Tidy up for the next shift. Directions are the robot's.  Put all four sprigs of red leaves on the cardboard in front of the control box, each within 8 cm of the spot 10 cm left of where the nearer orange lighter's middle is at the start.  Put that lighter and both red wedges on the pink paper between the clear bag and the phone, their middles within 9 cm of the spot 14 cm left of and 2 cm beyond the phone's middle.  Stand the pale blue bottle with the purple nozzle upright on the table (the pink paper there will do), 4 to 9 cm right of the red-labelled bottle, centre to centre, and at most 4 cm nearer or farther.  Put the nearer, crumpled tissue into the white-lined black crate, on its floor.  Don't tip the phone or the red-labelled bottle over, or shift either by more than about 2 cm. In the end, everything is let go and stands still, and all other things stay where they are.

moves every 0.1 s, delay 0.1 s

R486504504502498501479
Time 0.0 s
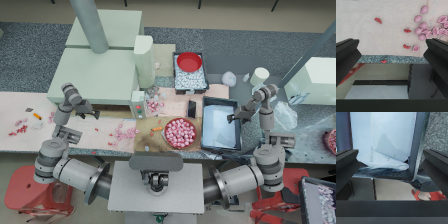C562 R616790386500600504600501496075e648756343 L377790392500600501600500497075e348759353

R473507509504496501479
R456512512507493503485
R444515516509492504500e483510502
R438517515509491504500e481510502
R436518513510490504500
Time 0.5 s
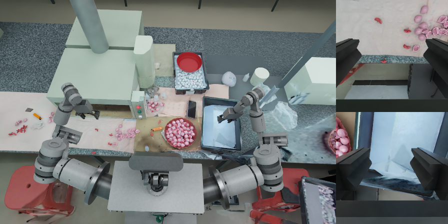C562 R595796391494599514600505508051e640761343 L377790392500600501600500497075e348759353

R434518509510490504500
R433519506510490504500
R433519501510490504500
R434519496510490504500
R433520491510489504500
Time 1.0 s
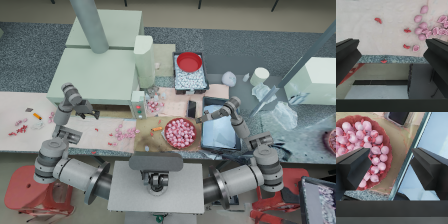C562 R559805396481593530596510528051e625770340 L377790392500600501600500497075e348759353

R435520487510490504500
R436520481510490505500
R438520478510490505500
R440520473510490504500
R440519469510489504500
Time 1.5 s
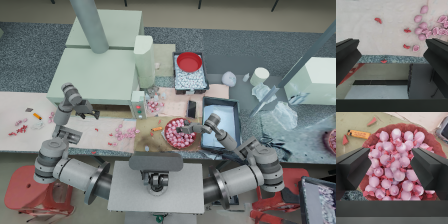C562 R524815387467584542587510548051e614779329 L377790392500600501600500497075e348759353

R443519466510489504500
R446520462510490504500
R450519457510490505500
R452518454510489504500
R456517455509490504500
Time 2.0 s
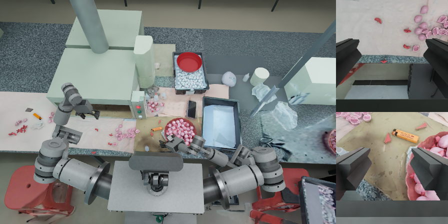C562 R494825368452573549575505565051e606786314 L377790392500600501600500497075e348759353

R459515458509491504500e490507470
R471512468507493503500
R480508478504495502500
R490504489502498501500
R498502497
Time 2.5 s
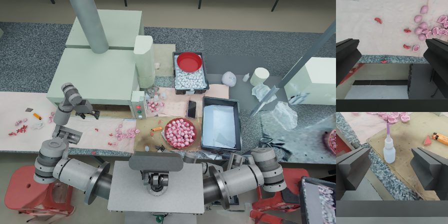C562 R477832351443564551567500574051e602788303 L377790392500600501600500497075e348759353

hold
hold
hold
R494508505
R488515509
R482520512
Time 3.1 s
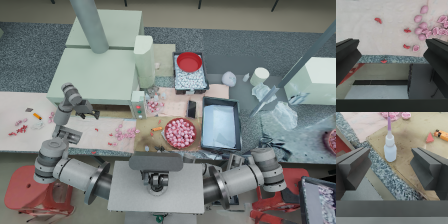C562 R475835352443565551567501574051e600788302 L377790392500600501600500497075e348759353

R479523515
R482520513
R485515512e485499500
R489510509e489499498
R493506505
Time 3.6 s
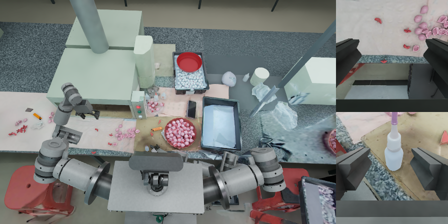C562 R467845358443565551567501574051e592787305 L377790392500600501600500497075e348759353

R496504503500499499460
R498502502501499499460
R499500501501500500460
R500500500500500500477
R501500500500500500479
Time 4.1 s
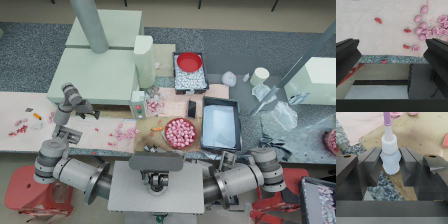C562 R465846359443565551567500575021e590787306 L377790392500600501600500497075e348759353

R500500501500500500479
R503489508500501500479
R506476514500503500490
R513474534500505500490
R519476550500505500490
R522484560500506500490
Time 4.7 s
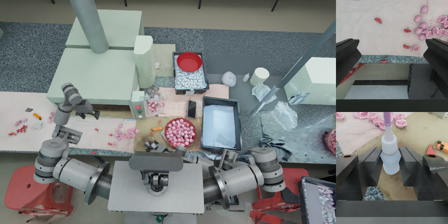C562 R468837369445565553570501571021e591786310 L377790392500600501600500497075e348759353

R524492564500506500490
R525495565500506500490
R525496566500506500490
R525498566501506500490
R525498567501506500490
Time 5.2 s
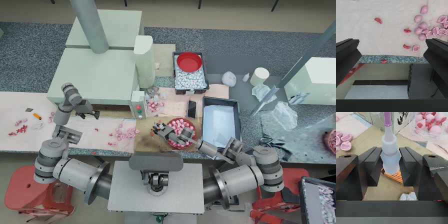C562 R482834403452565559578500563021e596781327 L377790392500600501600500497075e348759353

R525500566500505500490
R524499566500505501490
R524500565500506500490
R524501566500506500490
R524503566500506500490
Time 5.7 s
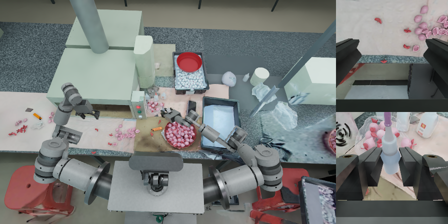C562 R497835437458565564584500555021e598772343 L377790392500600501600500497075e348759353

R524504565500506500490
R523508562500506500490
R521509560500505501490
R514516538500504501490
R505519520500503502490
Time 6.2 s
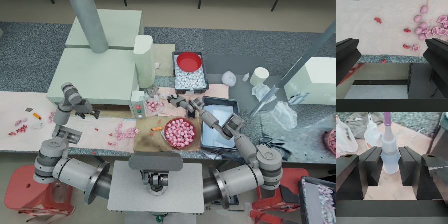C562 R511840470465565568589500546020e590761356 L377790392500600501600500497075e348759353

R501517507
R500510503
R499505501500501500522
R499502500500501500522
R500501500500500500520
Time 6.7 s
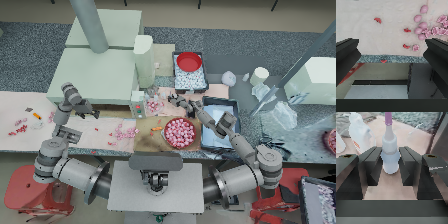C562 R511846473466565568590501544028e581758356 L377790392500600501600500497075e348759353

R501500500500500500507
hold
Re497501497
Re496501497
hold
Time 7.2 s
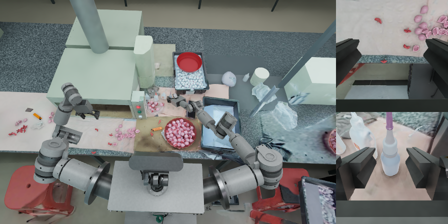C562 R511845474466564569589500545040e581758356 L377790392500600501600500497075e348759353

hold
hold
hold
hold
hold
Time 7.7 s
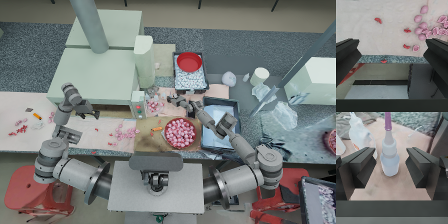C562 R511845474466564569590500544040e582759356 L377790392500600501600500497075e348759353

R504491490
R509482480
R508485464496503497500
R497491447489508497500
R484498440484512495500
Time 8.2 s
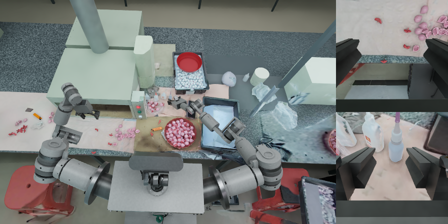C562 R511840461469569566591502541040e590765351 L377790392500600501600500497075e348759353

R476502437481515495500
R470500437482513496500
R469501436483512497500
R472501442485511497500
R474500446487509497500
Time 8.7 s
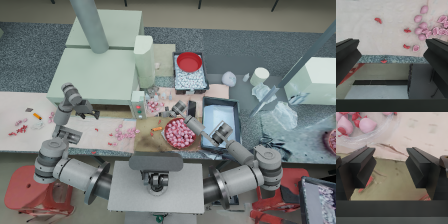C562 R498842427488589544599506515040e572764346 L377790392500600501600500497075e348759353

R480499460491506498500
R485500472494504499500
R493500487497502500500
R497499497
hold
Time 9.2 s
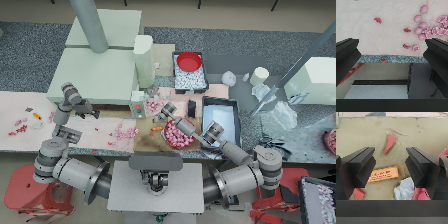C562 R489842411494594533600505505040e559759343 L377790392500600501600500497075e348759353

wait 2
R499508511501501499500
R498517522503501499500
R497521522503500499500
R497525517
R498519511
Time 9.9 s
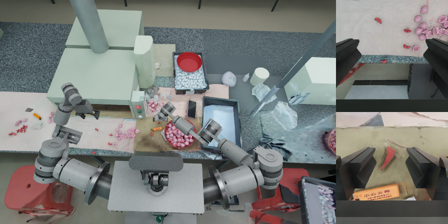C562 R489850419495593536600504503040e555755344 L377790392500600501600500497075e348759353

R497511506
R498506503501500500460
R499502501501500500460
R499501501500500500471
R499500500500500500483
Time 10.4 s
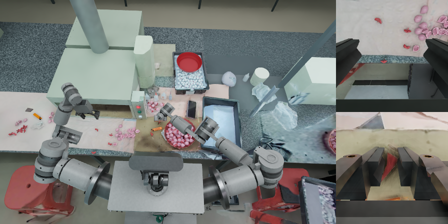C562 R488855421495593537600503504017e550750345 L377790392500600501600500497075e348759353

R499500500500500500483
R500500500500500500483
hold
hold
hold
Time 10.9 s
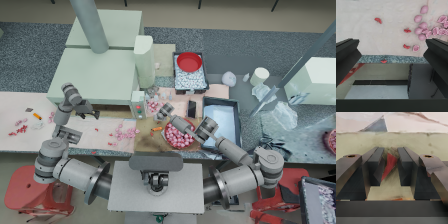C562 R487854422495593537600504504017e549750345 L377790392500600501600500497075e348759353

hold
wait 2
R502489502501497500490
R503478504502495500490
R512474517503494500490
R523475528504492499490
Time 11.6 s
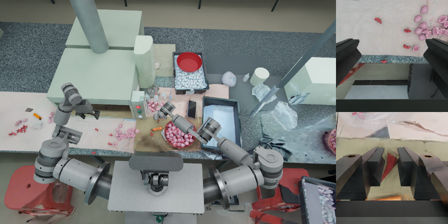C562 R488847424493592539599504509017e555753346 L377790392500600501600500497075e348759353

R531484539505492499490
R537494546504493500490
R532508539503495500490
R524518529503495500490
R511521514501497500490
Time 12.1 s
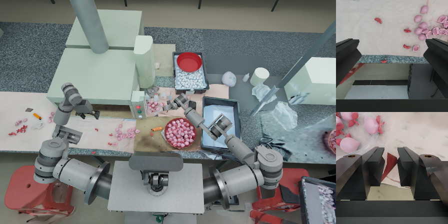C562 R505844444489589545597501523017e569756353 L377790392500600501600500497075e348759353

R503522503
R500516500
R499510499
R500505500500500500514
R500502500500500500514
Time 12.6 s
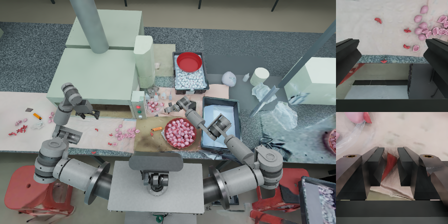C562 R507853445488589544597501524017e568756353 L377790392500600501600500497075e348759353

R500500500501500500513
R500500500501500500506
hold
hold
hold
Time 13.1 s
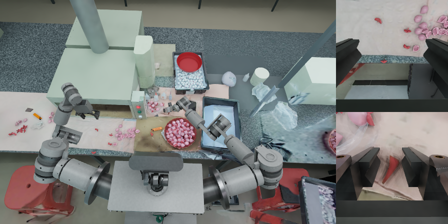C562 R506853445488588545597501525029e569756353 L377790392500600501600500497075e348759353

hold
R498488497500488499500
R495477494499476498500
R491478488499472498516
R487483480499470498516
R483490476500470498511
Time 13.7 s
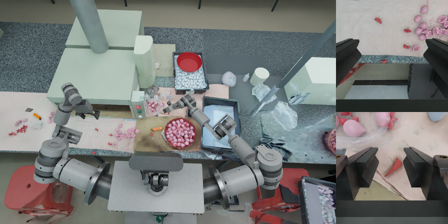C562 R503844442476589539581497559037e577758355 L377790392500600501600500497075e348759353

R480496475500471498500
R482498472499470498500
R485498470499469498500
R488496466499469498500e495499499
R490495462499469498500e493499498
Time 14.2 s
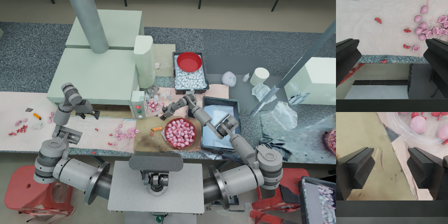C562 R493843425462591518533495594043e579758356 L377790392500600501600500497075e348759353

R493495459499470498500
R494494455499470498500
R497495464500476498500
R499496472500482498500
R499498486500491499500
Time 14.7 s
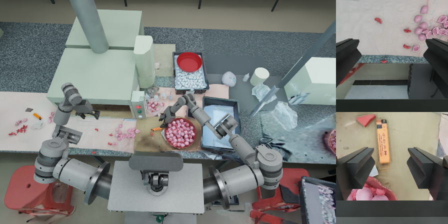C562 R490840405462592497480495598043e578758356 L377790392500600501600500497075e348759353

R499499497
hold
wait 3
R493512499
R486524499
R483528497
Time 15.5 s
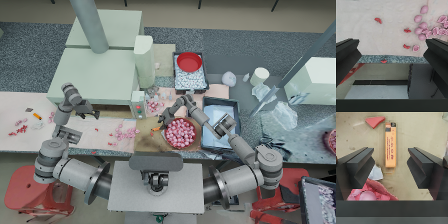C562 R488843403462593495476495597043e575757355 L377790392500600501600500497075e348759353

R484528498
R490521499
R493512498
R496507499499501500460
R498503500499501500460
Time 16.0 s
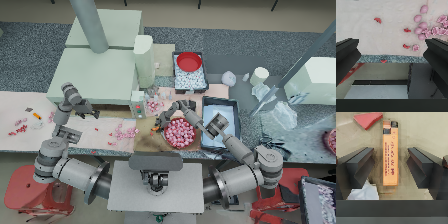C562 R483855402463593494476496597038e565754353 L377790392500600501600500497075e348759353

R499500500500500500468
R499500500501500500480
R500500500500500500480
R500501500500500500480
hold
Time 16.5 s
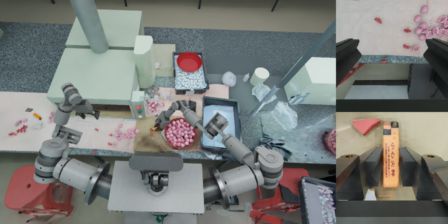C562 R481854402462592495476496597020e564753353 L377790392500600501600500497075e348759353

hold
hold
hold
R503487504500504500490
R505475509500509500490
R513475529500514500490
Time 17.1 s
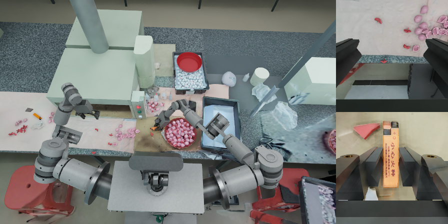C562 R481850403462592497480495598020e566753354 L377790392500600501600500497075e348759353

R519479545500517500490
R523487556501517500490
R525495561501517500490
R536498555500518500490
R544497548500519500490
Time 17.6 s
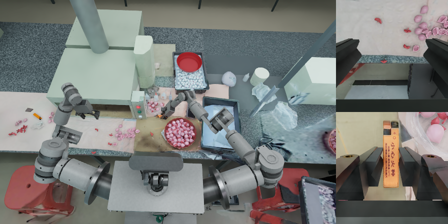C562 R494844428463593508512496599020e572749361 L377790392500600501600500497075e348759353

R553498538500517500490
R560498530500515500490
R559506524500516499490
R555514519500516499490e529517493
R531522510500509500490e508510493
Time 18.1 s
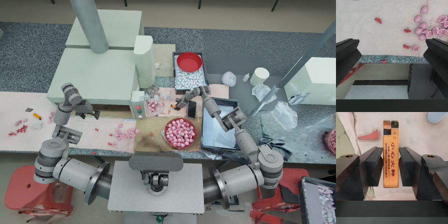C562 R523844446468593520543496590020e587751364 L377790392500600501600500497075e348759353

R510529502
R501521500
R499512500
R499505500500500500515
R499502500500500500515
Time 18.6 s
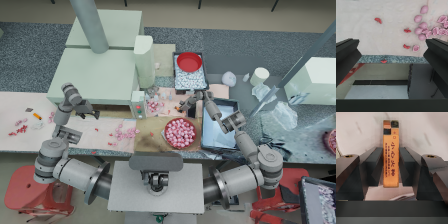C562 R529855447469593521548496588020e587753362 L377790392500600501600500497075e348759353

R499501500500500500514
R500500500500500500506
hold
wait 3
R496489497500502500500
R493477493499504499500
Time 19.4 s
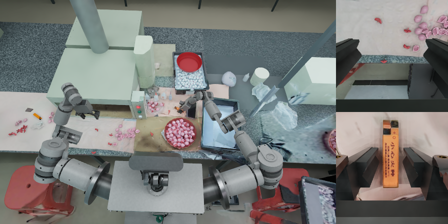C562 R528854447469593521549496587032e586753362 L377790392500600501600500497075e348759353

R479477484498505498511
R464478476498507499511
R456488468498508499508
R452497463497508498500
R453500457497508498500
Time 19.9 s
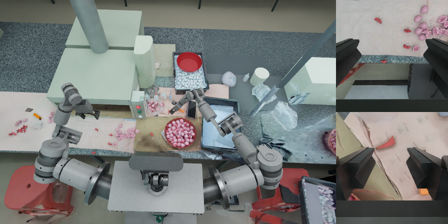C562 R511843436473594521561499579042e582756358 L377790392500600501600500497075e348759353

R456499455498507499500
R460499450498507499500
R462499448497509498500e470508474
R465498446497508498500e471507473
R468496444497507499500
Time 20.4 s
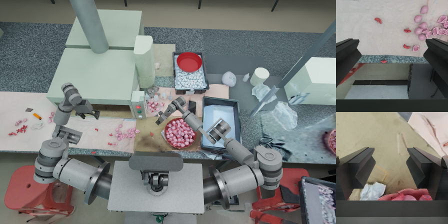C562 R489842411480596520574501568042e567760347 L377790392500600501600500497075e348759353

R475496449498507499500
R479495454498506499500
R486496466498504499500
R490497476499502499500
R495499488
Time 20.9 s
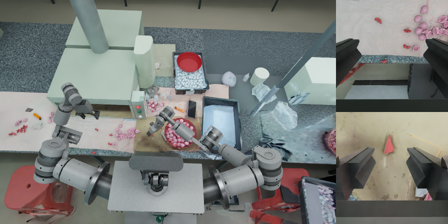C562 R476840388483597518581503559042e557763337 L377790392500600501600500497075e348759353

R499500497e502499504
Re503499505
hold
hold
hold
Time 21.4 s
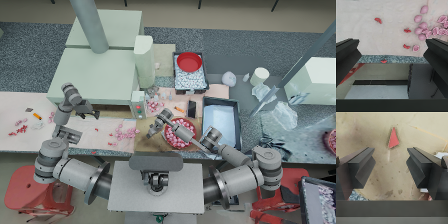C562 R476841385484597518581502559042e557763336 L377790392500600501600500497075e348759353

R495510509500501500500
R490519518
R491525517500502500500
R491527513
R494521507
R496512504
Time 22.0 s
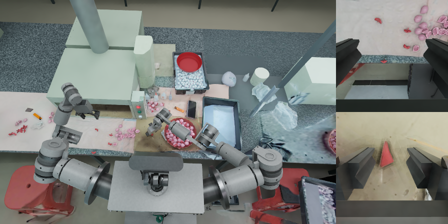C562 R474853393486597518583502556042e551757338 L377790392500600501600500497075e348759353

R498507502500500500460
R499503501500500500460
R499501500500500500469
R500500500500500500484
R500500500500500500484
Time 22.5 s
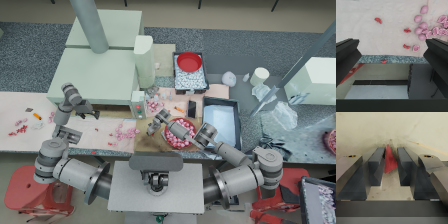C562 R473855394485597519583502556016e549755339 L377790392500600501600500497075e348759353

R500500500500500500484
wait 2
R503489503500502500490
R506477507501505500490
R519474520502507500490
R531476532502508501490
R540485541502509500490
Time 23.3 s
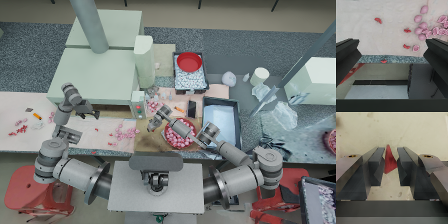C562 R477845399485597521586502551016e554757341 L377790392500600501600500497075e348759353

R544494545502508500490
R546497547502508500490
R546498547501509500490
R545499546501509501490
R546499547502508500490
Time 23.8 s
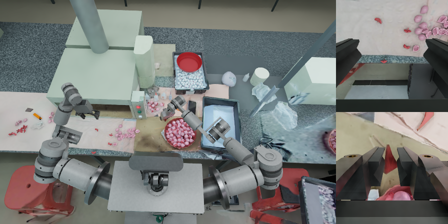C562 R501843422490596526593500536016e567758350 L377790392500600501600500497075e348759353

R540507541502507500490
R533515535502507501490
R519522519501505500490
R505524505
R499518500
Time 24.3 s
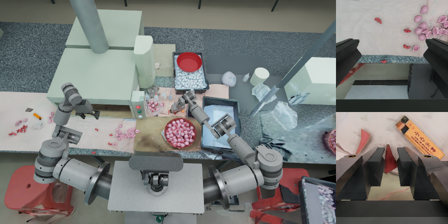C562 R519851438493595529597500524016e574756355 L377790392500600501600500497075e348759353

R499511501
R500505501500500500515
R499501500500500500515
R499500500500499500514
R500500500500499500505
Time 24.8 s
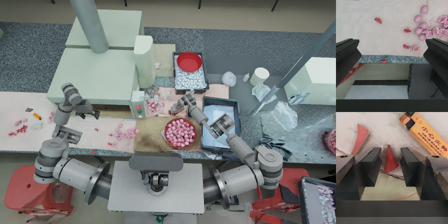C562 R518855438493595529597500524027e572755355 L377790392500600501600500497075e348759353

hold
hold
hold
R501488497 L512506501502503499460
R502476494 L523512502503507498460
R508468486500499500500 L537520503505511497460e497506490
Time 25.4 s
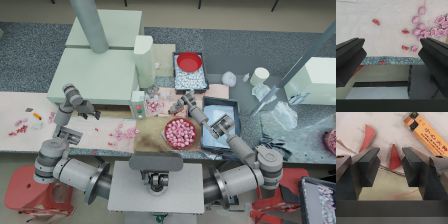C562 R517850437491595529597501526029e574757355 L380791393501600503600499494055e349760352

R515460480499497500500 L548525505507513496460e499509486
R527462471498492499500 L554528504508515495474
R536466467499489499500 L556529505508516495489
R538468465498488499500 L557530504508516495500
R538469464498488499500 L557530504508516495500
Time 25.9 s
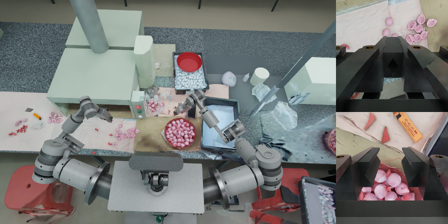C562 R528830424489596527592500538029e591765351 L407805395512598515594493467000e352766345

R533471468499489499500e532508493 L558530505508516495500
R530475471498490499500 L558530505508515495500
R522482479498493499500 L558529504508515494500e518515483
R515487486499495500500 L558529503508516495500e518514484
R508493493 L559530504508516495500
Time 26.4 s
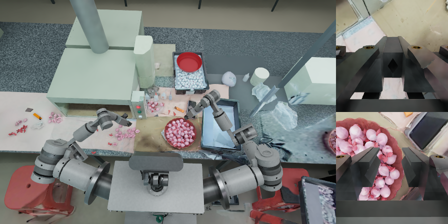C562 R543817409486597522584500554029e606768349 L439821397528593524578492438000e360774337

R502499499 L558529505508516494500
L558530504508516495500
L558529505509515495500
L553525505508514495500
L547523504506513495500
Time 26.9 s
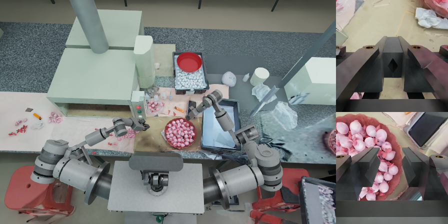C562 R545816408485597521583500555029e608768349 L470837398545585527556497417000e369778334

L535518502504509497500
L526510502504506497500
L512506501502503499500
L502501500
hold
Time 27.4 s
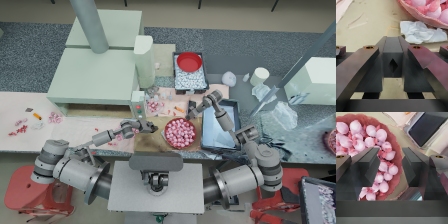C562 R545816408485597521583500555029e608768349 L484845399552581526544500410000e375778334

hold
hold
L509509505
L517518510
L517517510
L514514508
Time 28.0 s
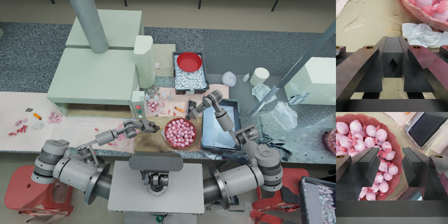C562 R545816408485597521583500555029e608768348 L488849401552582526545500411000e379778336

L512509506
L509506505
L508504500
L506502496
L505500490500502500500
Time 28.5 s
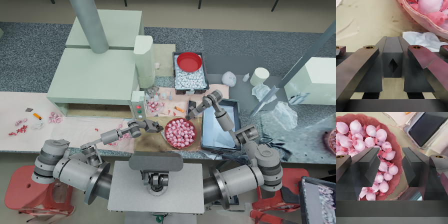C562 R545816408485597521583500555029e608768348 L493853403552581526544500410000e385777337

L505500486500504500500
L506500484500504500500
L505500482500504500500
L506500482500505500500
L507500483500505500500
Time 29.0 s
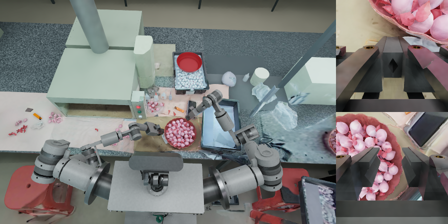C562 R545816408485597521583500555029e608768348 L496853395554581522538500408000e385778335

L507500483500504500500
L508501483500504500500
L508501483500505500500
L507500483500505500500
L507500482500504500500
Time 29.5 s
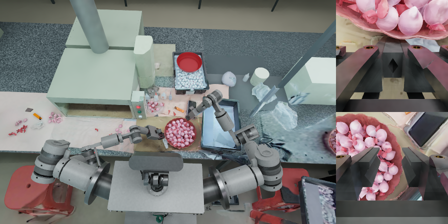C562 R545816408485597521583500555029e608768348 L499854386555581518530500405000e385779334

L507500483500504500500
L504498489500503500500
L500495497
L491489498
L483483497e479498503
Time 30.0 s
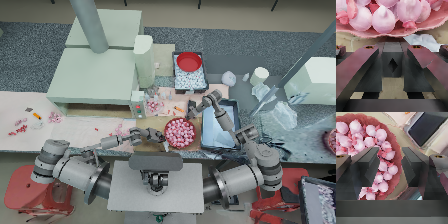C562 R545816408485597521583500555029e608768348 L500852380556582515525500403000e383779333

L481483496e478497502
L480484496
L489490498
L496498500
hold
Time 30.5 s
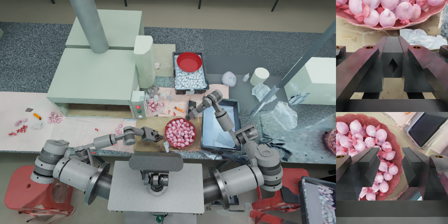C562 R545816408485597521583500555029e608768348 L493844379557581515525501403000e375778333

hold
hold
R491504488500504499520 L487500501500503501540
R483508477499507499520 L474500503500505503540
R472513464498509499514 L458499507500506506534
R464517454497512499500 L445499509501508508515
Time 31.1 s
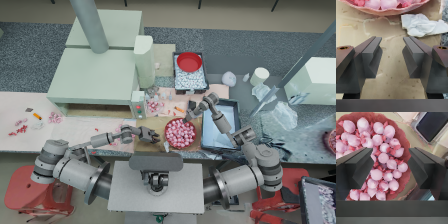C562 R539818402487597521588501548046e602770345 L485845379554583512520501402033e369776336

R460518449497513499500 L439499510501509508500
R458519446497514499500 L435499511501509509500
R457519446497514499500 L434499511501509509500
R458519446496514499500 L435499511501510509500
R460518449497513499500 L434499511501510509500
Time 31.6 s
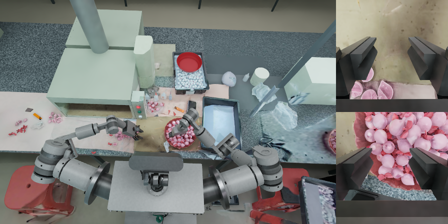C562 R517828375494598518597502523047e582776331 L452845385542591505501505400040e349765344

R464516453497512499500 L435498511501509509500
R473512465498509499500e480497489 L434498511501509509500
R480508475499506499500e488496499 L434498510500510509500
R491504490 L435498510500509509500
R498501498 L436498511501509509500e478482496
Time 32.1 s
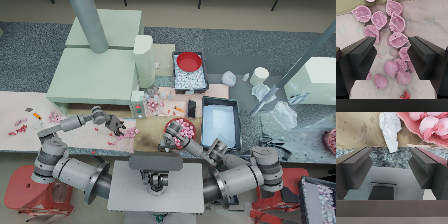C562 R503836355499599513600500505047e569777321 L418844391527596500480505402040e333751347

L435498511501510509500e479483495
Re505498512 L435498509501509509500
Re506497515 L435498510501509509500
L435498510501510509500
L440498509501509508500
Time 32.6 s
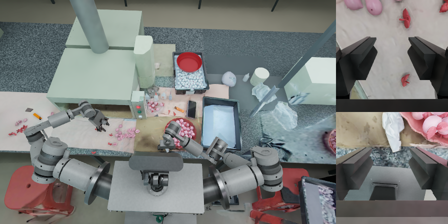C562 R502835355499599513600500505047e569776324 L383842399511599499461503408040e323741346

L446499508501507507500
Re506497514 L461499506500505505500
Re506496515 L472499504500504504500
L487499502
L497499501
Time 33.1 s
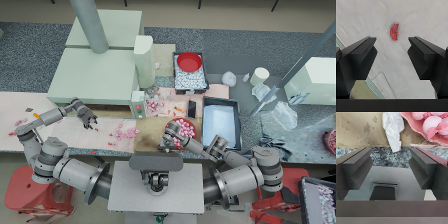C562 R502835355499599514600500505047e570775327 L361842402500600500450500413040e317735345

hold
hold
hold
hold
hold
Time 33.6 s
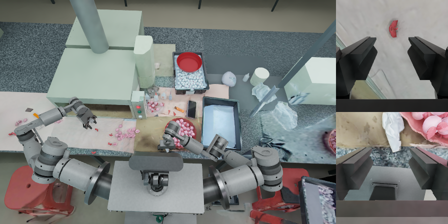C562 R502835355499599514600500505047e570775327 L360841402500600500450500413040e317734345

hold
hold
R501510502500499500500
R502521504500498500500
R504530505499498500500
R504535504499497500500
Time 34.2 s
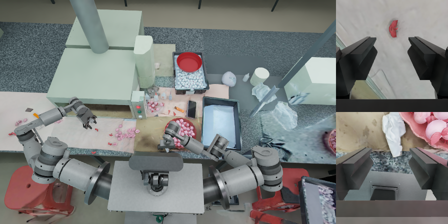C562 R502841358499599514600501506047e572776328 L360841402500600500450500413040e317734345

R503530504e511502504
R501524504e507500506
R501516504
R501510503
R501506502500500500461
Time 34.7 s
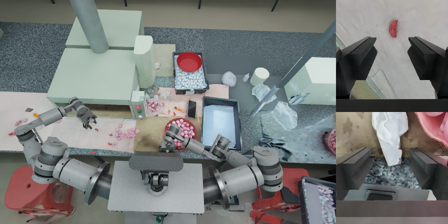C562 R503854359499599513600500508047e576777328 L360841402500600500450500413040e317734345

R501503501500500500461
R500501500500500500472
R500500499500500500491e502498505
Re502498505
hold
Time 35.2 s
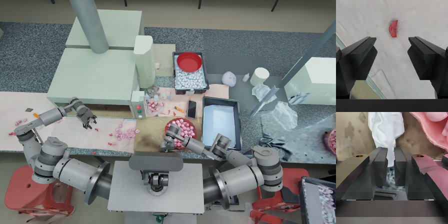C562 R503855360498599514600501509008e576777329 L360841402500600500450500413040e317734345

R500494499500500500539
R499488497500500500539
R499474496500500500529
R499463494500500500510
R500467494
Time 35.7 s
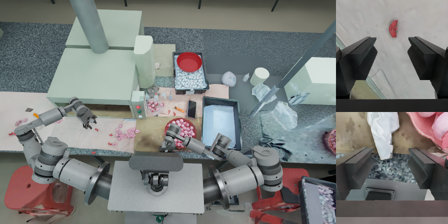C562 R504848357499599513600499509045e576776330 L360841402500600500450500413040e317734345

R499474495
R499486498e499494511
R500497500e502496509
hold
hold
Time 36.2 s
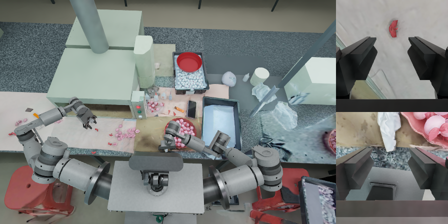C562 R503839355498599512600501509046e575774333 L360841402500600500450500413040e317734345

hold
R497513503
R494527507
R495533507
R498533506
R500523504
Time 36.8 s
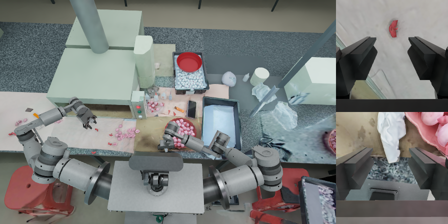C562 R501849360498599513600501508046e575774333 L360841402500600500450500413040e317734345

R501515504
R501508502500500500463e503498507
R501503501500500500463e503497508
R501501501500500500473
R500500501500500500484
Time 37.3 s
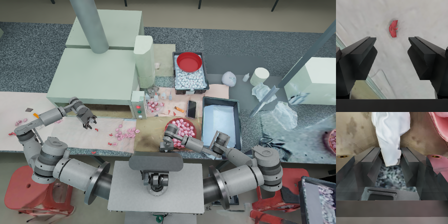C562 R501856359499599512600500509025e575775332 L360841402500600500450500413040e317734345

R500500500500500500484
R500500500500500500484
hold
R491493491
R481486482
R482464484500498500490
R488445490500497500490
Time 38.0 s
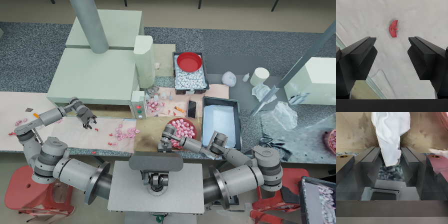C562 R497851356499599513600500509025e573773333 L360841402500600500450500413040e317734345

R513446505501496500490
R536455516501495500490
R553474525500496500490e546498528
R562490529500497500490e558501524
R566495531500498500490
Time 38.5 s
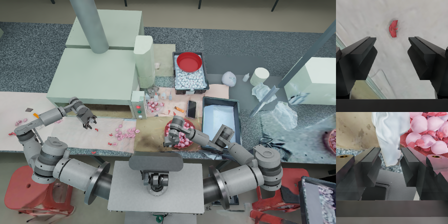C562 R512829362497599514599500517025e583770342 L360841402500600500450500413040e317734345

R565496530500498500490
R565496531500497499490
R565496530500497499490
R566496530500498500490
R565496529500498500490
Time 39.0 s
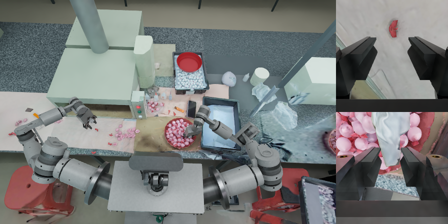C562 R546826377497599514597500523025e615767347 L360841402500600500450500413040e317734345

R565496529500497500490
R565495530500497500490
R566496530500498499490e550483488
R564496529500498499490e545483486
R559512526500498500490
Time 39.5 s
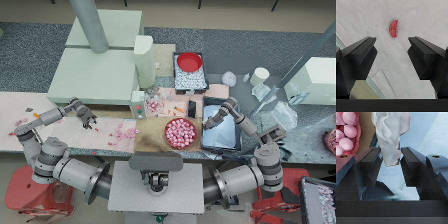C562 R581824392496599514595500530025e644760343 L360841402500600500450500413040e317734345

R554528524500498500490
R534546514
R512558504
R502550499
R500537499
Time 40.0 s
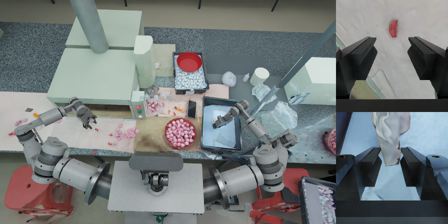C562 R599843400495599514595500531025e655758334 L360841402500600500450500413040e317734345

R500524499
R500514499
R500507500500500500516
R500502500500500500516
R500500500500500500514
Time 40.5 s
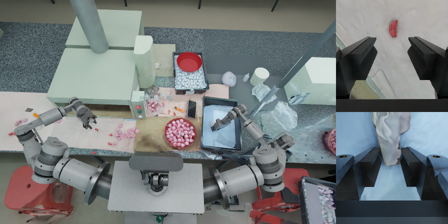C562 R599853400495599514595501531031e653762332 L360841402500600500450500413040e317734345

R500500500500500500505
hold
hold
R500487500500500500535
R500472500500500500535
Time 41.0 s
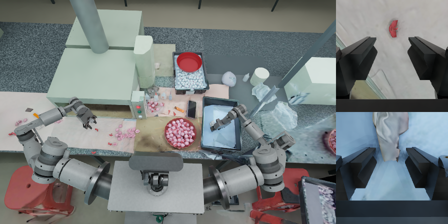C562 R599852400495599513595500532043e654761332 L360841402500600500450500413040e317734345

R499455500500500500526
R500443500500500500508
R501442501
R501444501
R500458501
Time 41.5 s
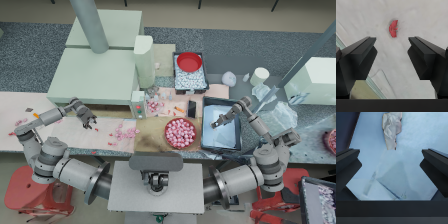C562 R600828398496599512595500532073e657755337 L360841402500600500450500413040e317734345

R500471501
R500485500
R500496500
hold
hold
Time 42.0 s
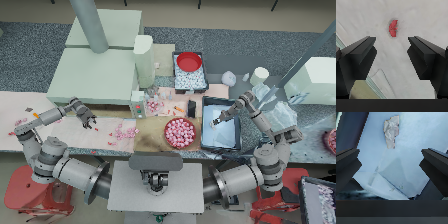C562 R600817398496599513595500532073e658751341 L360841402500600500450500413040e317735345

L505512496500503500500
L510524493500506500500
L508528494500505500500
L504530496
L502522498
L502514499
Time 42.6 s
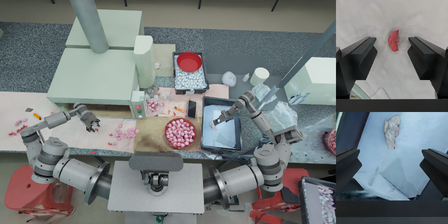C562 R600817398496599513595500532073e658751341 L363853400500600500445500417040e320740344

L500508500500500500460
L500503500500500500460
L500501500500500500472
L500500500500500500492
L500500500500500500492
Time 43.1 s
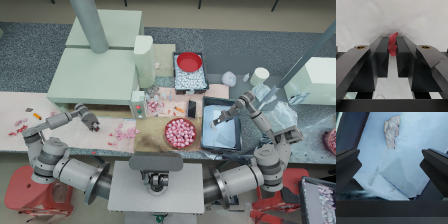C562 R600817398496599513595500532073e658751341 L364856400500600500445500417008e322741345

L500500500500500500492
L506487500
L513474500
L532473496
L550475492
L562485492
L568494492
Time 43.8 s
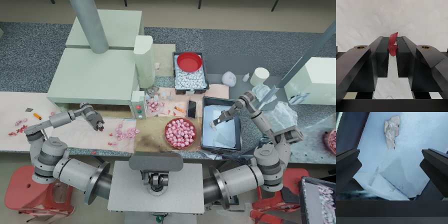C562 R600817398496599513595500532073e658751341 L379846397499600499446499416009e326742349

L571498495
L570498499
L571498503
L571498505
L572498507e562513518
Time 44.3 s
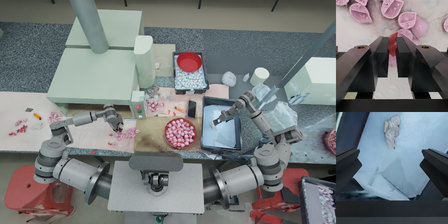C562 R600817398496599513595500532073e658751341 L417845394499600499445499416008e351752360

L572498510e565509517
L571497513
L570495517
L565501519
L561507518
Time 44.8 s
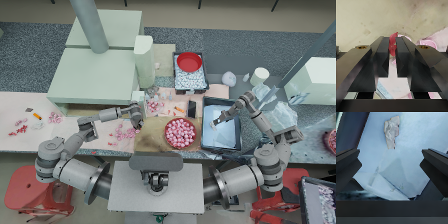C562 R600817398496599513595500532073e658751341 L453844400499600499445499416007e385753367

L537517510
L514527503
L502523500
L499514500
L500506500500501500518
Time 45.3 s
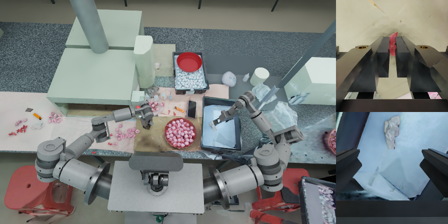C562 R600817398496599513595500532073e658751341 L466854404499600500445499416007e403752366

L500502499500501500518
L500501499500500500515
hold
hold
hold
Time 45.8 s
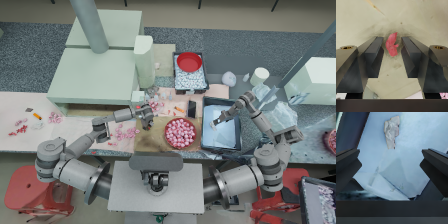C562 R600817398496599513595500532073e658751341 L466855404499600500444500417023e402752366

L495486499500498500500
L490473498500495500500
L469469496500493500520
L452468492500491500520
L440479489500491500514
L431490487500491500500
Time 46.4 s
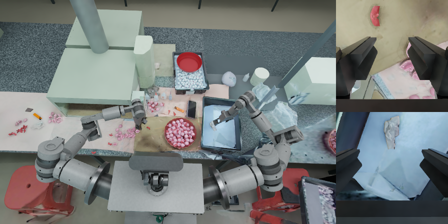C562 R600817398496599513595500532073e658751341 L452841401500600500454500411041e385752368

L428496486500490500500
L428499486500490501500
L428502486500490501500
L431503485500491500500
L432506486499491501500
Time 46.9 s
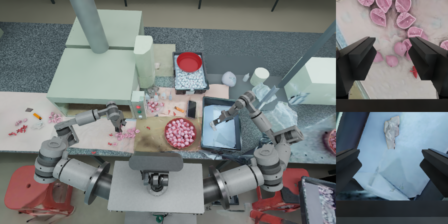C562 R600817398496599513595500532073e658751341 L414840395500600500471500404042e351754358

L438506487499492501500e454495467
L455505490500494500500e467496473
L468504492500496500500
L484502496
L495500499
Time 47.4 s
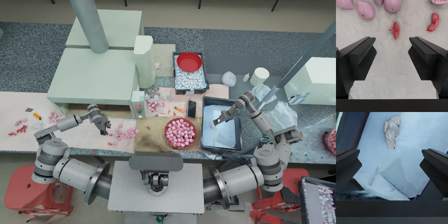C562 R600817398496599513595500532073e658751341 L390842391499600500482499402042e332751346

hold
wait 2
L507511498500499500500
L514522496500497500500
L512528496
L507530498
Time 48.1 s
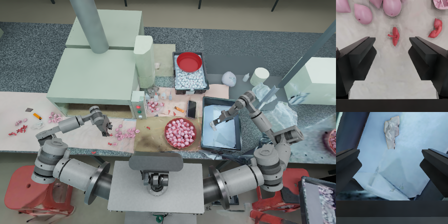C562 R600817398496599513595500532073e658751341 L393847390500600500484500401042e333753345

L503522499
L501514499
L500507499500500500460
L500503500500500500460
L500501500500500500470
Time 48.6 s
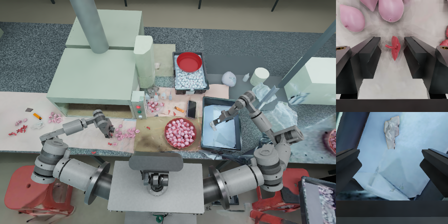C562 R600817398496599513595500532073e658751341 L394856390500600500485500401020e336757344

L500501500500500500490
L500500500500500500494
L500500500500500500494
L500501500500500500494
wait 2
L501487500
L502473501
L508459502
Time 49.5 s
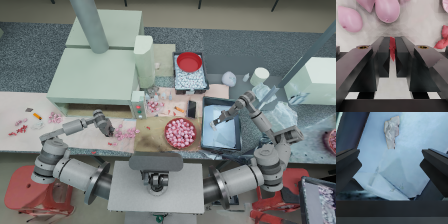C562 R600817398496599513595500532073e658751341 L394853389500600499484499401006e336756345

L513448504
L529451507
L544457510
L554472513
L561485515
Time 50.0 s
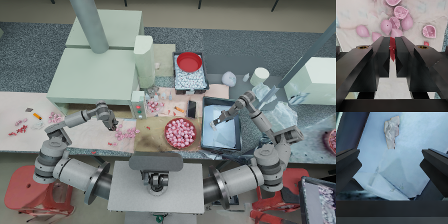C562 R600817398496599513595500532073e658751341 L409830392500600499485499401006e345753355

L565500514
L564512513
L560523512
L557530511
L548535510
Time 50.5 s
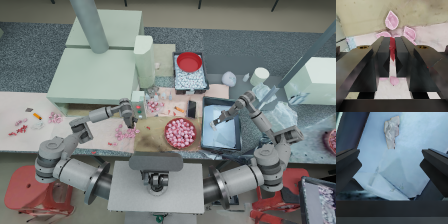C562 R600817398496599513595500532073e658751341 L441836398499600499485499401006e374755365

L541538508
L522533503
L506528501
L501520500
L500513499
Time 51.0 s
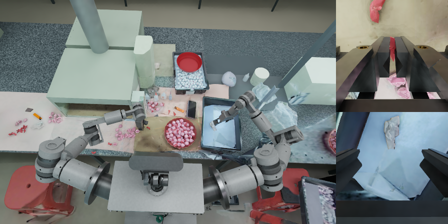C562 R600817398496599513595500532073e658751341 L455852401500600500485500401006e390758364

L500506500500499500519
L500502500500500500519
L500500500500500500516
hold
hold
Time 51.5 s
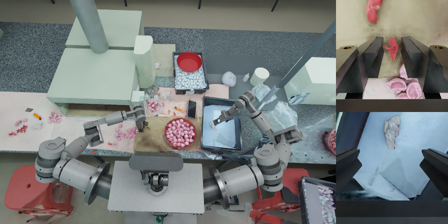C562 R600817398496599513595500532073e658751341 L455855401500600500485500401023e390758363

hold
L497487498500502500500
L494474497500503500500
L478466492500505500517
L465461485500507500517
L453471479500507500512
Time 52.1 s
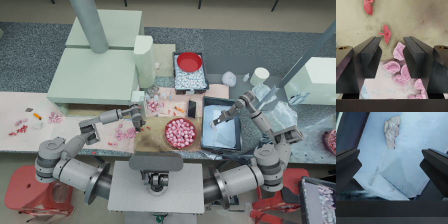C562 R600817398496599513595500532073e658751341 L449843398500600500478500402032e381757364

L442483474500507500500
L437493473500507501500
L438499473500507501500
L437505471500506500500
L437508472500506500500
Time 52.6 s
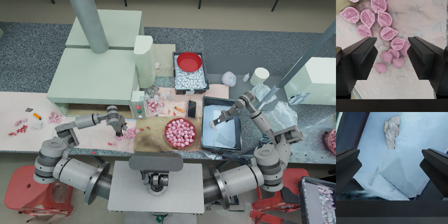C562 R600817398496599513595500532073e658751341 L418837385500600500465500406039e351756356

L441510475500505501500
L446511476500503501500
L462508482499503501500e470493471
L473506487e481497478
L487504493
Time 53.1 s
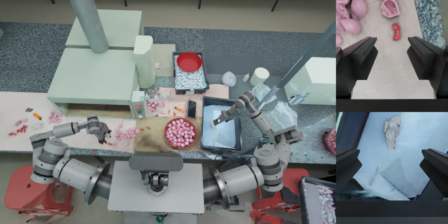C562 R600817398496599513595500532073e658751341 L392841374499600499457499410039e327751340

L496501498
hold
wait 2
L507511498501501500500
L513522496
L511528495
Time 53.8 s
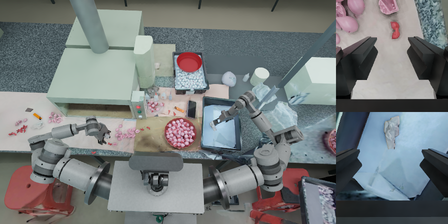C562 R600817398496599513595500532073e658751341 L392844373499600501456500410039e326752338

L506529497
L502521499
L501514499
L501507500500500499461
L500504500499500499461
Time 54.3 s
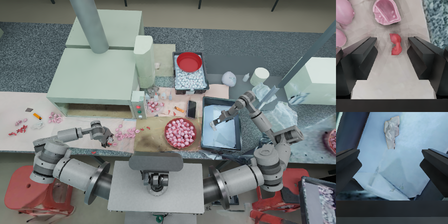C562 R600817398496599513595500532073e658751341 L394855372500600501457500410033e329757336

L499501500500500500473
L500500499500500500492e502504497
L500500500500500500492
L501500500500500500492
hold
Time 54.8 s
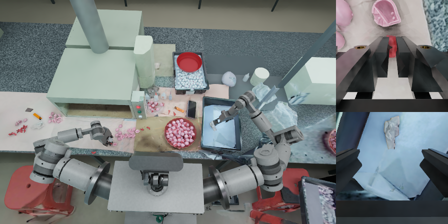C562 R600817398496599513595500532073e658751341 L395856372500600500456500410009e330757335

hold
L502486500
L504473501
L516460506
L526451509
L543458515
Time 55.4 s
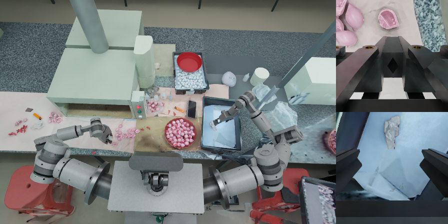C562 R600817398496599513595500532073e658751341 L398844372499600499457499410000e332756339

L555469518
L562481521
L500500500
L500500500
L514498504
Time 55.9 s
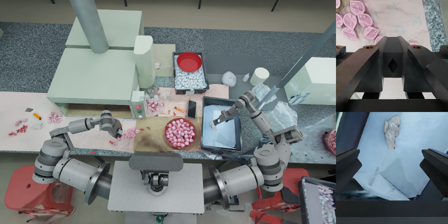C562 R600817398496599513595500532073e658751341 L416833377500600500456500410000e347758351

L511497504
hold
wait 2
L490503499500501500540
L480507498500503501540
L468511496499504501533
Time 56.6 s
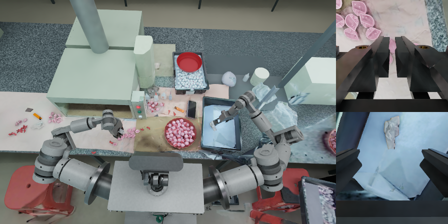C562 R600817398496599513595500532073e658751341 L416834378500600500455500411017e347758352

L459513495499506500513
L458514495500506500500
L461513495500505501500
L470510496500503501500
L479507498500502500500e487498485
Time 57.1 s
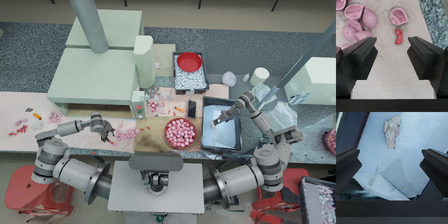C562 R600817398496599513595500532073e658751341 L396840377499600499446499416039e331753343

L490503499e494501490
L498501499
hold
hold
L504512498500502500500
L508524495500504500500
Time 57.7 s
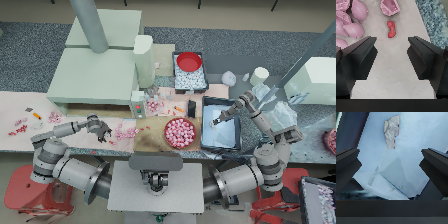C562 R600817398496599513595500532073e658751341 L393842376499600500444499417039e328753340

L507528496500503500500
L504530498
L502522499
L500513499
L500507500500501500461
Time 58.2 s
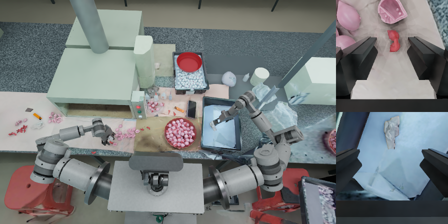C562 R600817398496599513595500532073e658751341 L395855375499600500442499419039e332757338

L500503500500501500461
L500501500500500500473
L500501500500500500493
L500501500500500500496
hold
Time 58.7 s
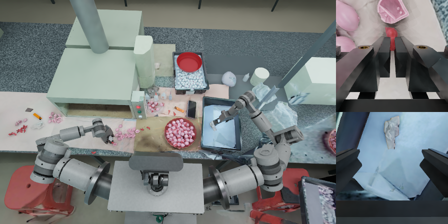C562 R600817398496599513595500532073e658751341 L395856375499600500441499419005e333758338

L504489502
L508477504
L523474516
L536476527
L544485534
L549494538
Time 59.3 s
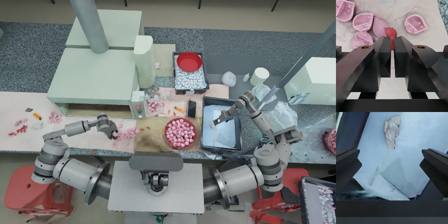C562 R600817398496599513595500532073e658751341 L406847382499600499441499419004e342758347

L556496534
L558497527
L563496517
L565495508
L563496500
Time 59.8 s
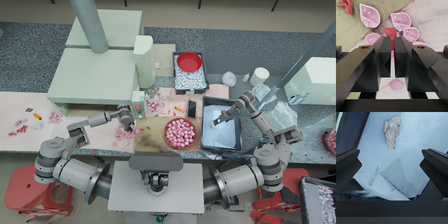C562 R600817398496599513595500532073e658751341 L437845395499600499442499419004e371759360

L563496495
L556505493
L547514494
L528519496
L507523499
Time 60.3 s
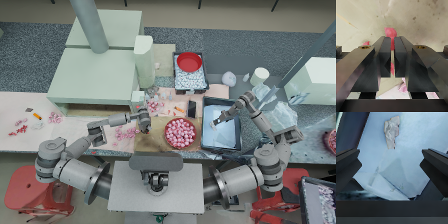C562 R600817398496599513595500532073e658751341 L465848392499600500441499419004e396758362

L500518500
L499512500
L500506500500501500521
L500501500500501499521
L500500500500500500517
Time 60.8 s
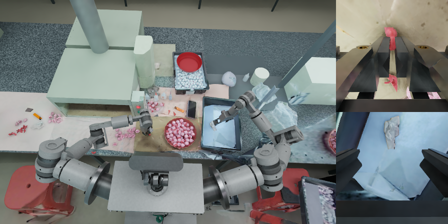C562 R600817398496599513595500532073e658751341 L466855392499600500441499419013e399760360

hold
hold
hold
hold
L497488498500498500500
L493475497500495499500
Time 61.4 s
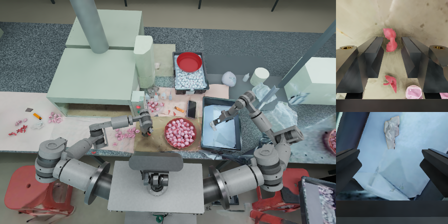C562 R600817398496599513595500532073e658751341 L465855391499600499441499419023e397760360

L478465492500493499517
L465460488500491500517
L451471482499490500513
L443481478499490500500
L438489477500490500500
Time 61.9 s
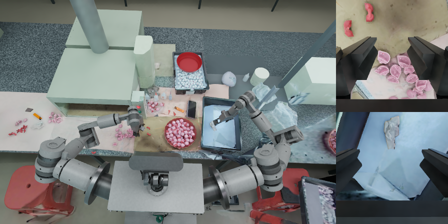C562 R600817398496599513595500532073e658751341 L449837385501600499454500411039e379761359

L438493476500490500500
L436497475499491500500
L437499476499491500500
L437500475499490500500
L437502475499490500500
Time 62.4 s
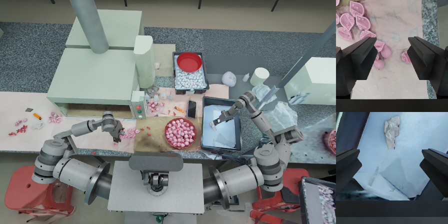C562 R600817398496599513595500532073e658751341 L416834373502600498471499404039e348762345

L436505475499490500500
L436507474499490500500e449486447
L437510473499490501500e454483444
L437512473499490501500
L444511476499492500500
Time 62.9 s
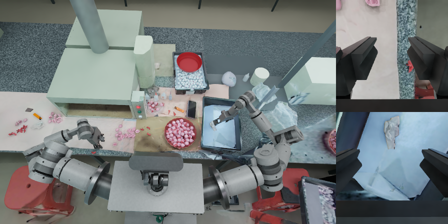C562 R600817398496599513595500532073e658751341 L382837362503600498490498401039e320755321

L448511478499492500500
L461509483500494500500
L473507487500496500500
L487504492
L496501498
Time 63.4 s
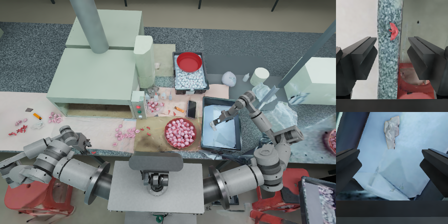C562 R600817398496599513595500532073e658751341 L362841354503600498501498400039e306743304

hold
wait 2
L508511501499499500500
L515522502
L512527501500499500500
L508529501
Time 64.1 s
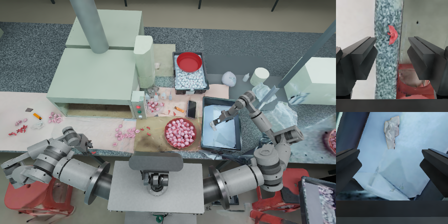C562 R600817398496599513595500532073e658751341 L364847354503600497502497400039e309746304

L504522500
L502514499
L501507499500499500460
L500503500500499500460
L500501500500500500473
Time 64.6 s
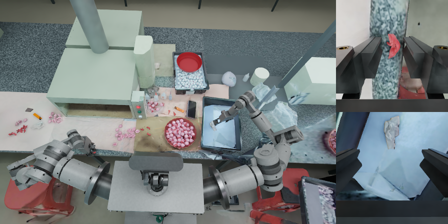C562 R600817398496599513595500532073e658751341 L366856354503600498503497400019e312751303

L500500500500500500491
L500500500500500500490
L500500500500500500490
L505489502
L510477504
L527474512
L541476518
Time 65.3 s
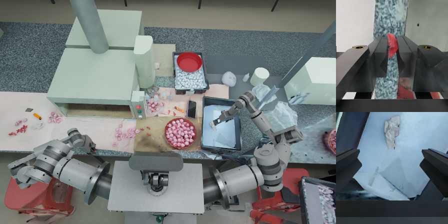C562 R600817398496599513595500532073e658751341 L370850355503600497504497400010e314753307

L553484524
L559493527
L560496526
L561496527502501500490e555526537
L563497527e557522534
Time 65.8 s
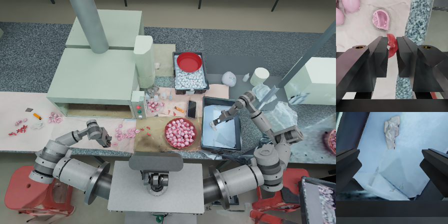C562 R600817398496599513595500532073e658751341 L399844366503600498503498400010e335766326

L563497527
L561496526
L562496526
L561497526
L561498527
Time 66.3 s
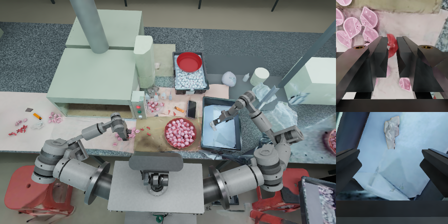C562 R600817398496599513595500532073e658751341 L432844379503600499503498400010e365771343

L555505524
L549513521
L529519511
L509523503
L501519499
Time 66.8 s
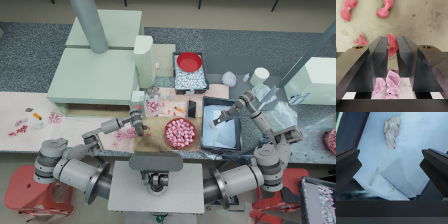C562 R600817398496599513595500532073e658751341 L455850388503600499503499400010e387769351

L498513500
L500506500501500500514
L500502500501500500515
L500501499500500500516
L500500500500500500505
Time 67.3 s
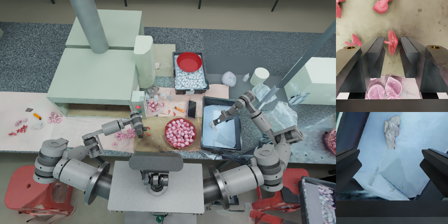C562 R600817398496599513595500532073e658751341 L454855388503600500503500400021e387770350

hold
hold
L499487499
L499473499
L493458496500500500540
L486447493500500500540
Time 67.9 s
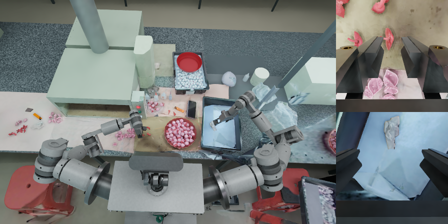C562 R600817398496599513595500532073e658751341 L453847387503600500503499400028e386769351

L480449489500500500540
L473454485500500500521
L478469488500500500509
L484480492
L492490496
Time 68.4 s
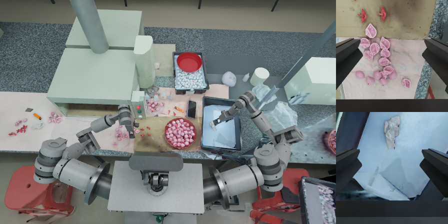C562 R600817398496599513595500532073e658751341 L443824382503600500503500400073e379767353

L498497499
hold
hold
hold
hold
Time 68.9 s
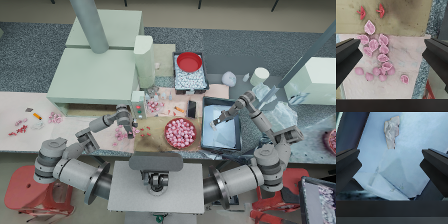C562 R600817398496599513595500532073e658751341 L442822381503600500502500400073e378767353

hold
hold
hold
hold
hold
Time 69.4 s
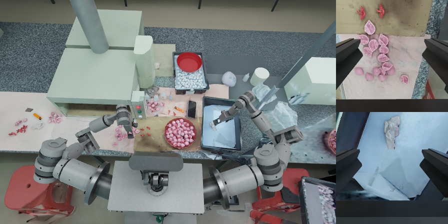C562 R600817398496599513595500532073e658751341 L442822381503600500503500400073e378767353

hold
hold
hold
hold
hold
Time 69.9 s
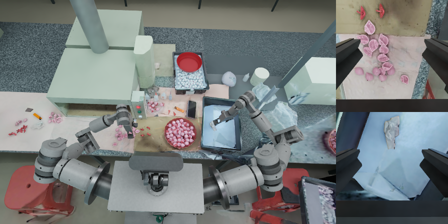C562 R600817398496599513595500532073e658751341 L442822381503600500503500400073e378767353

done
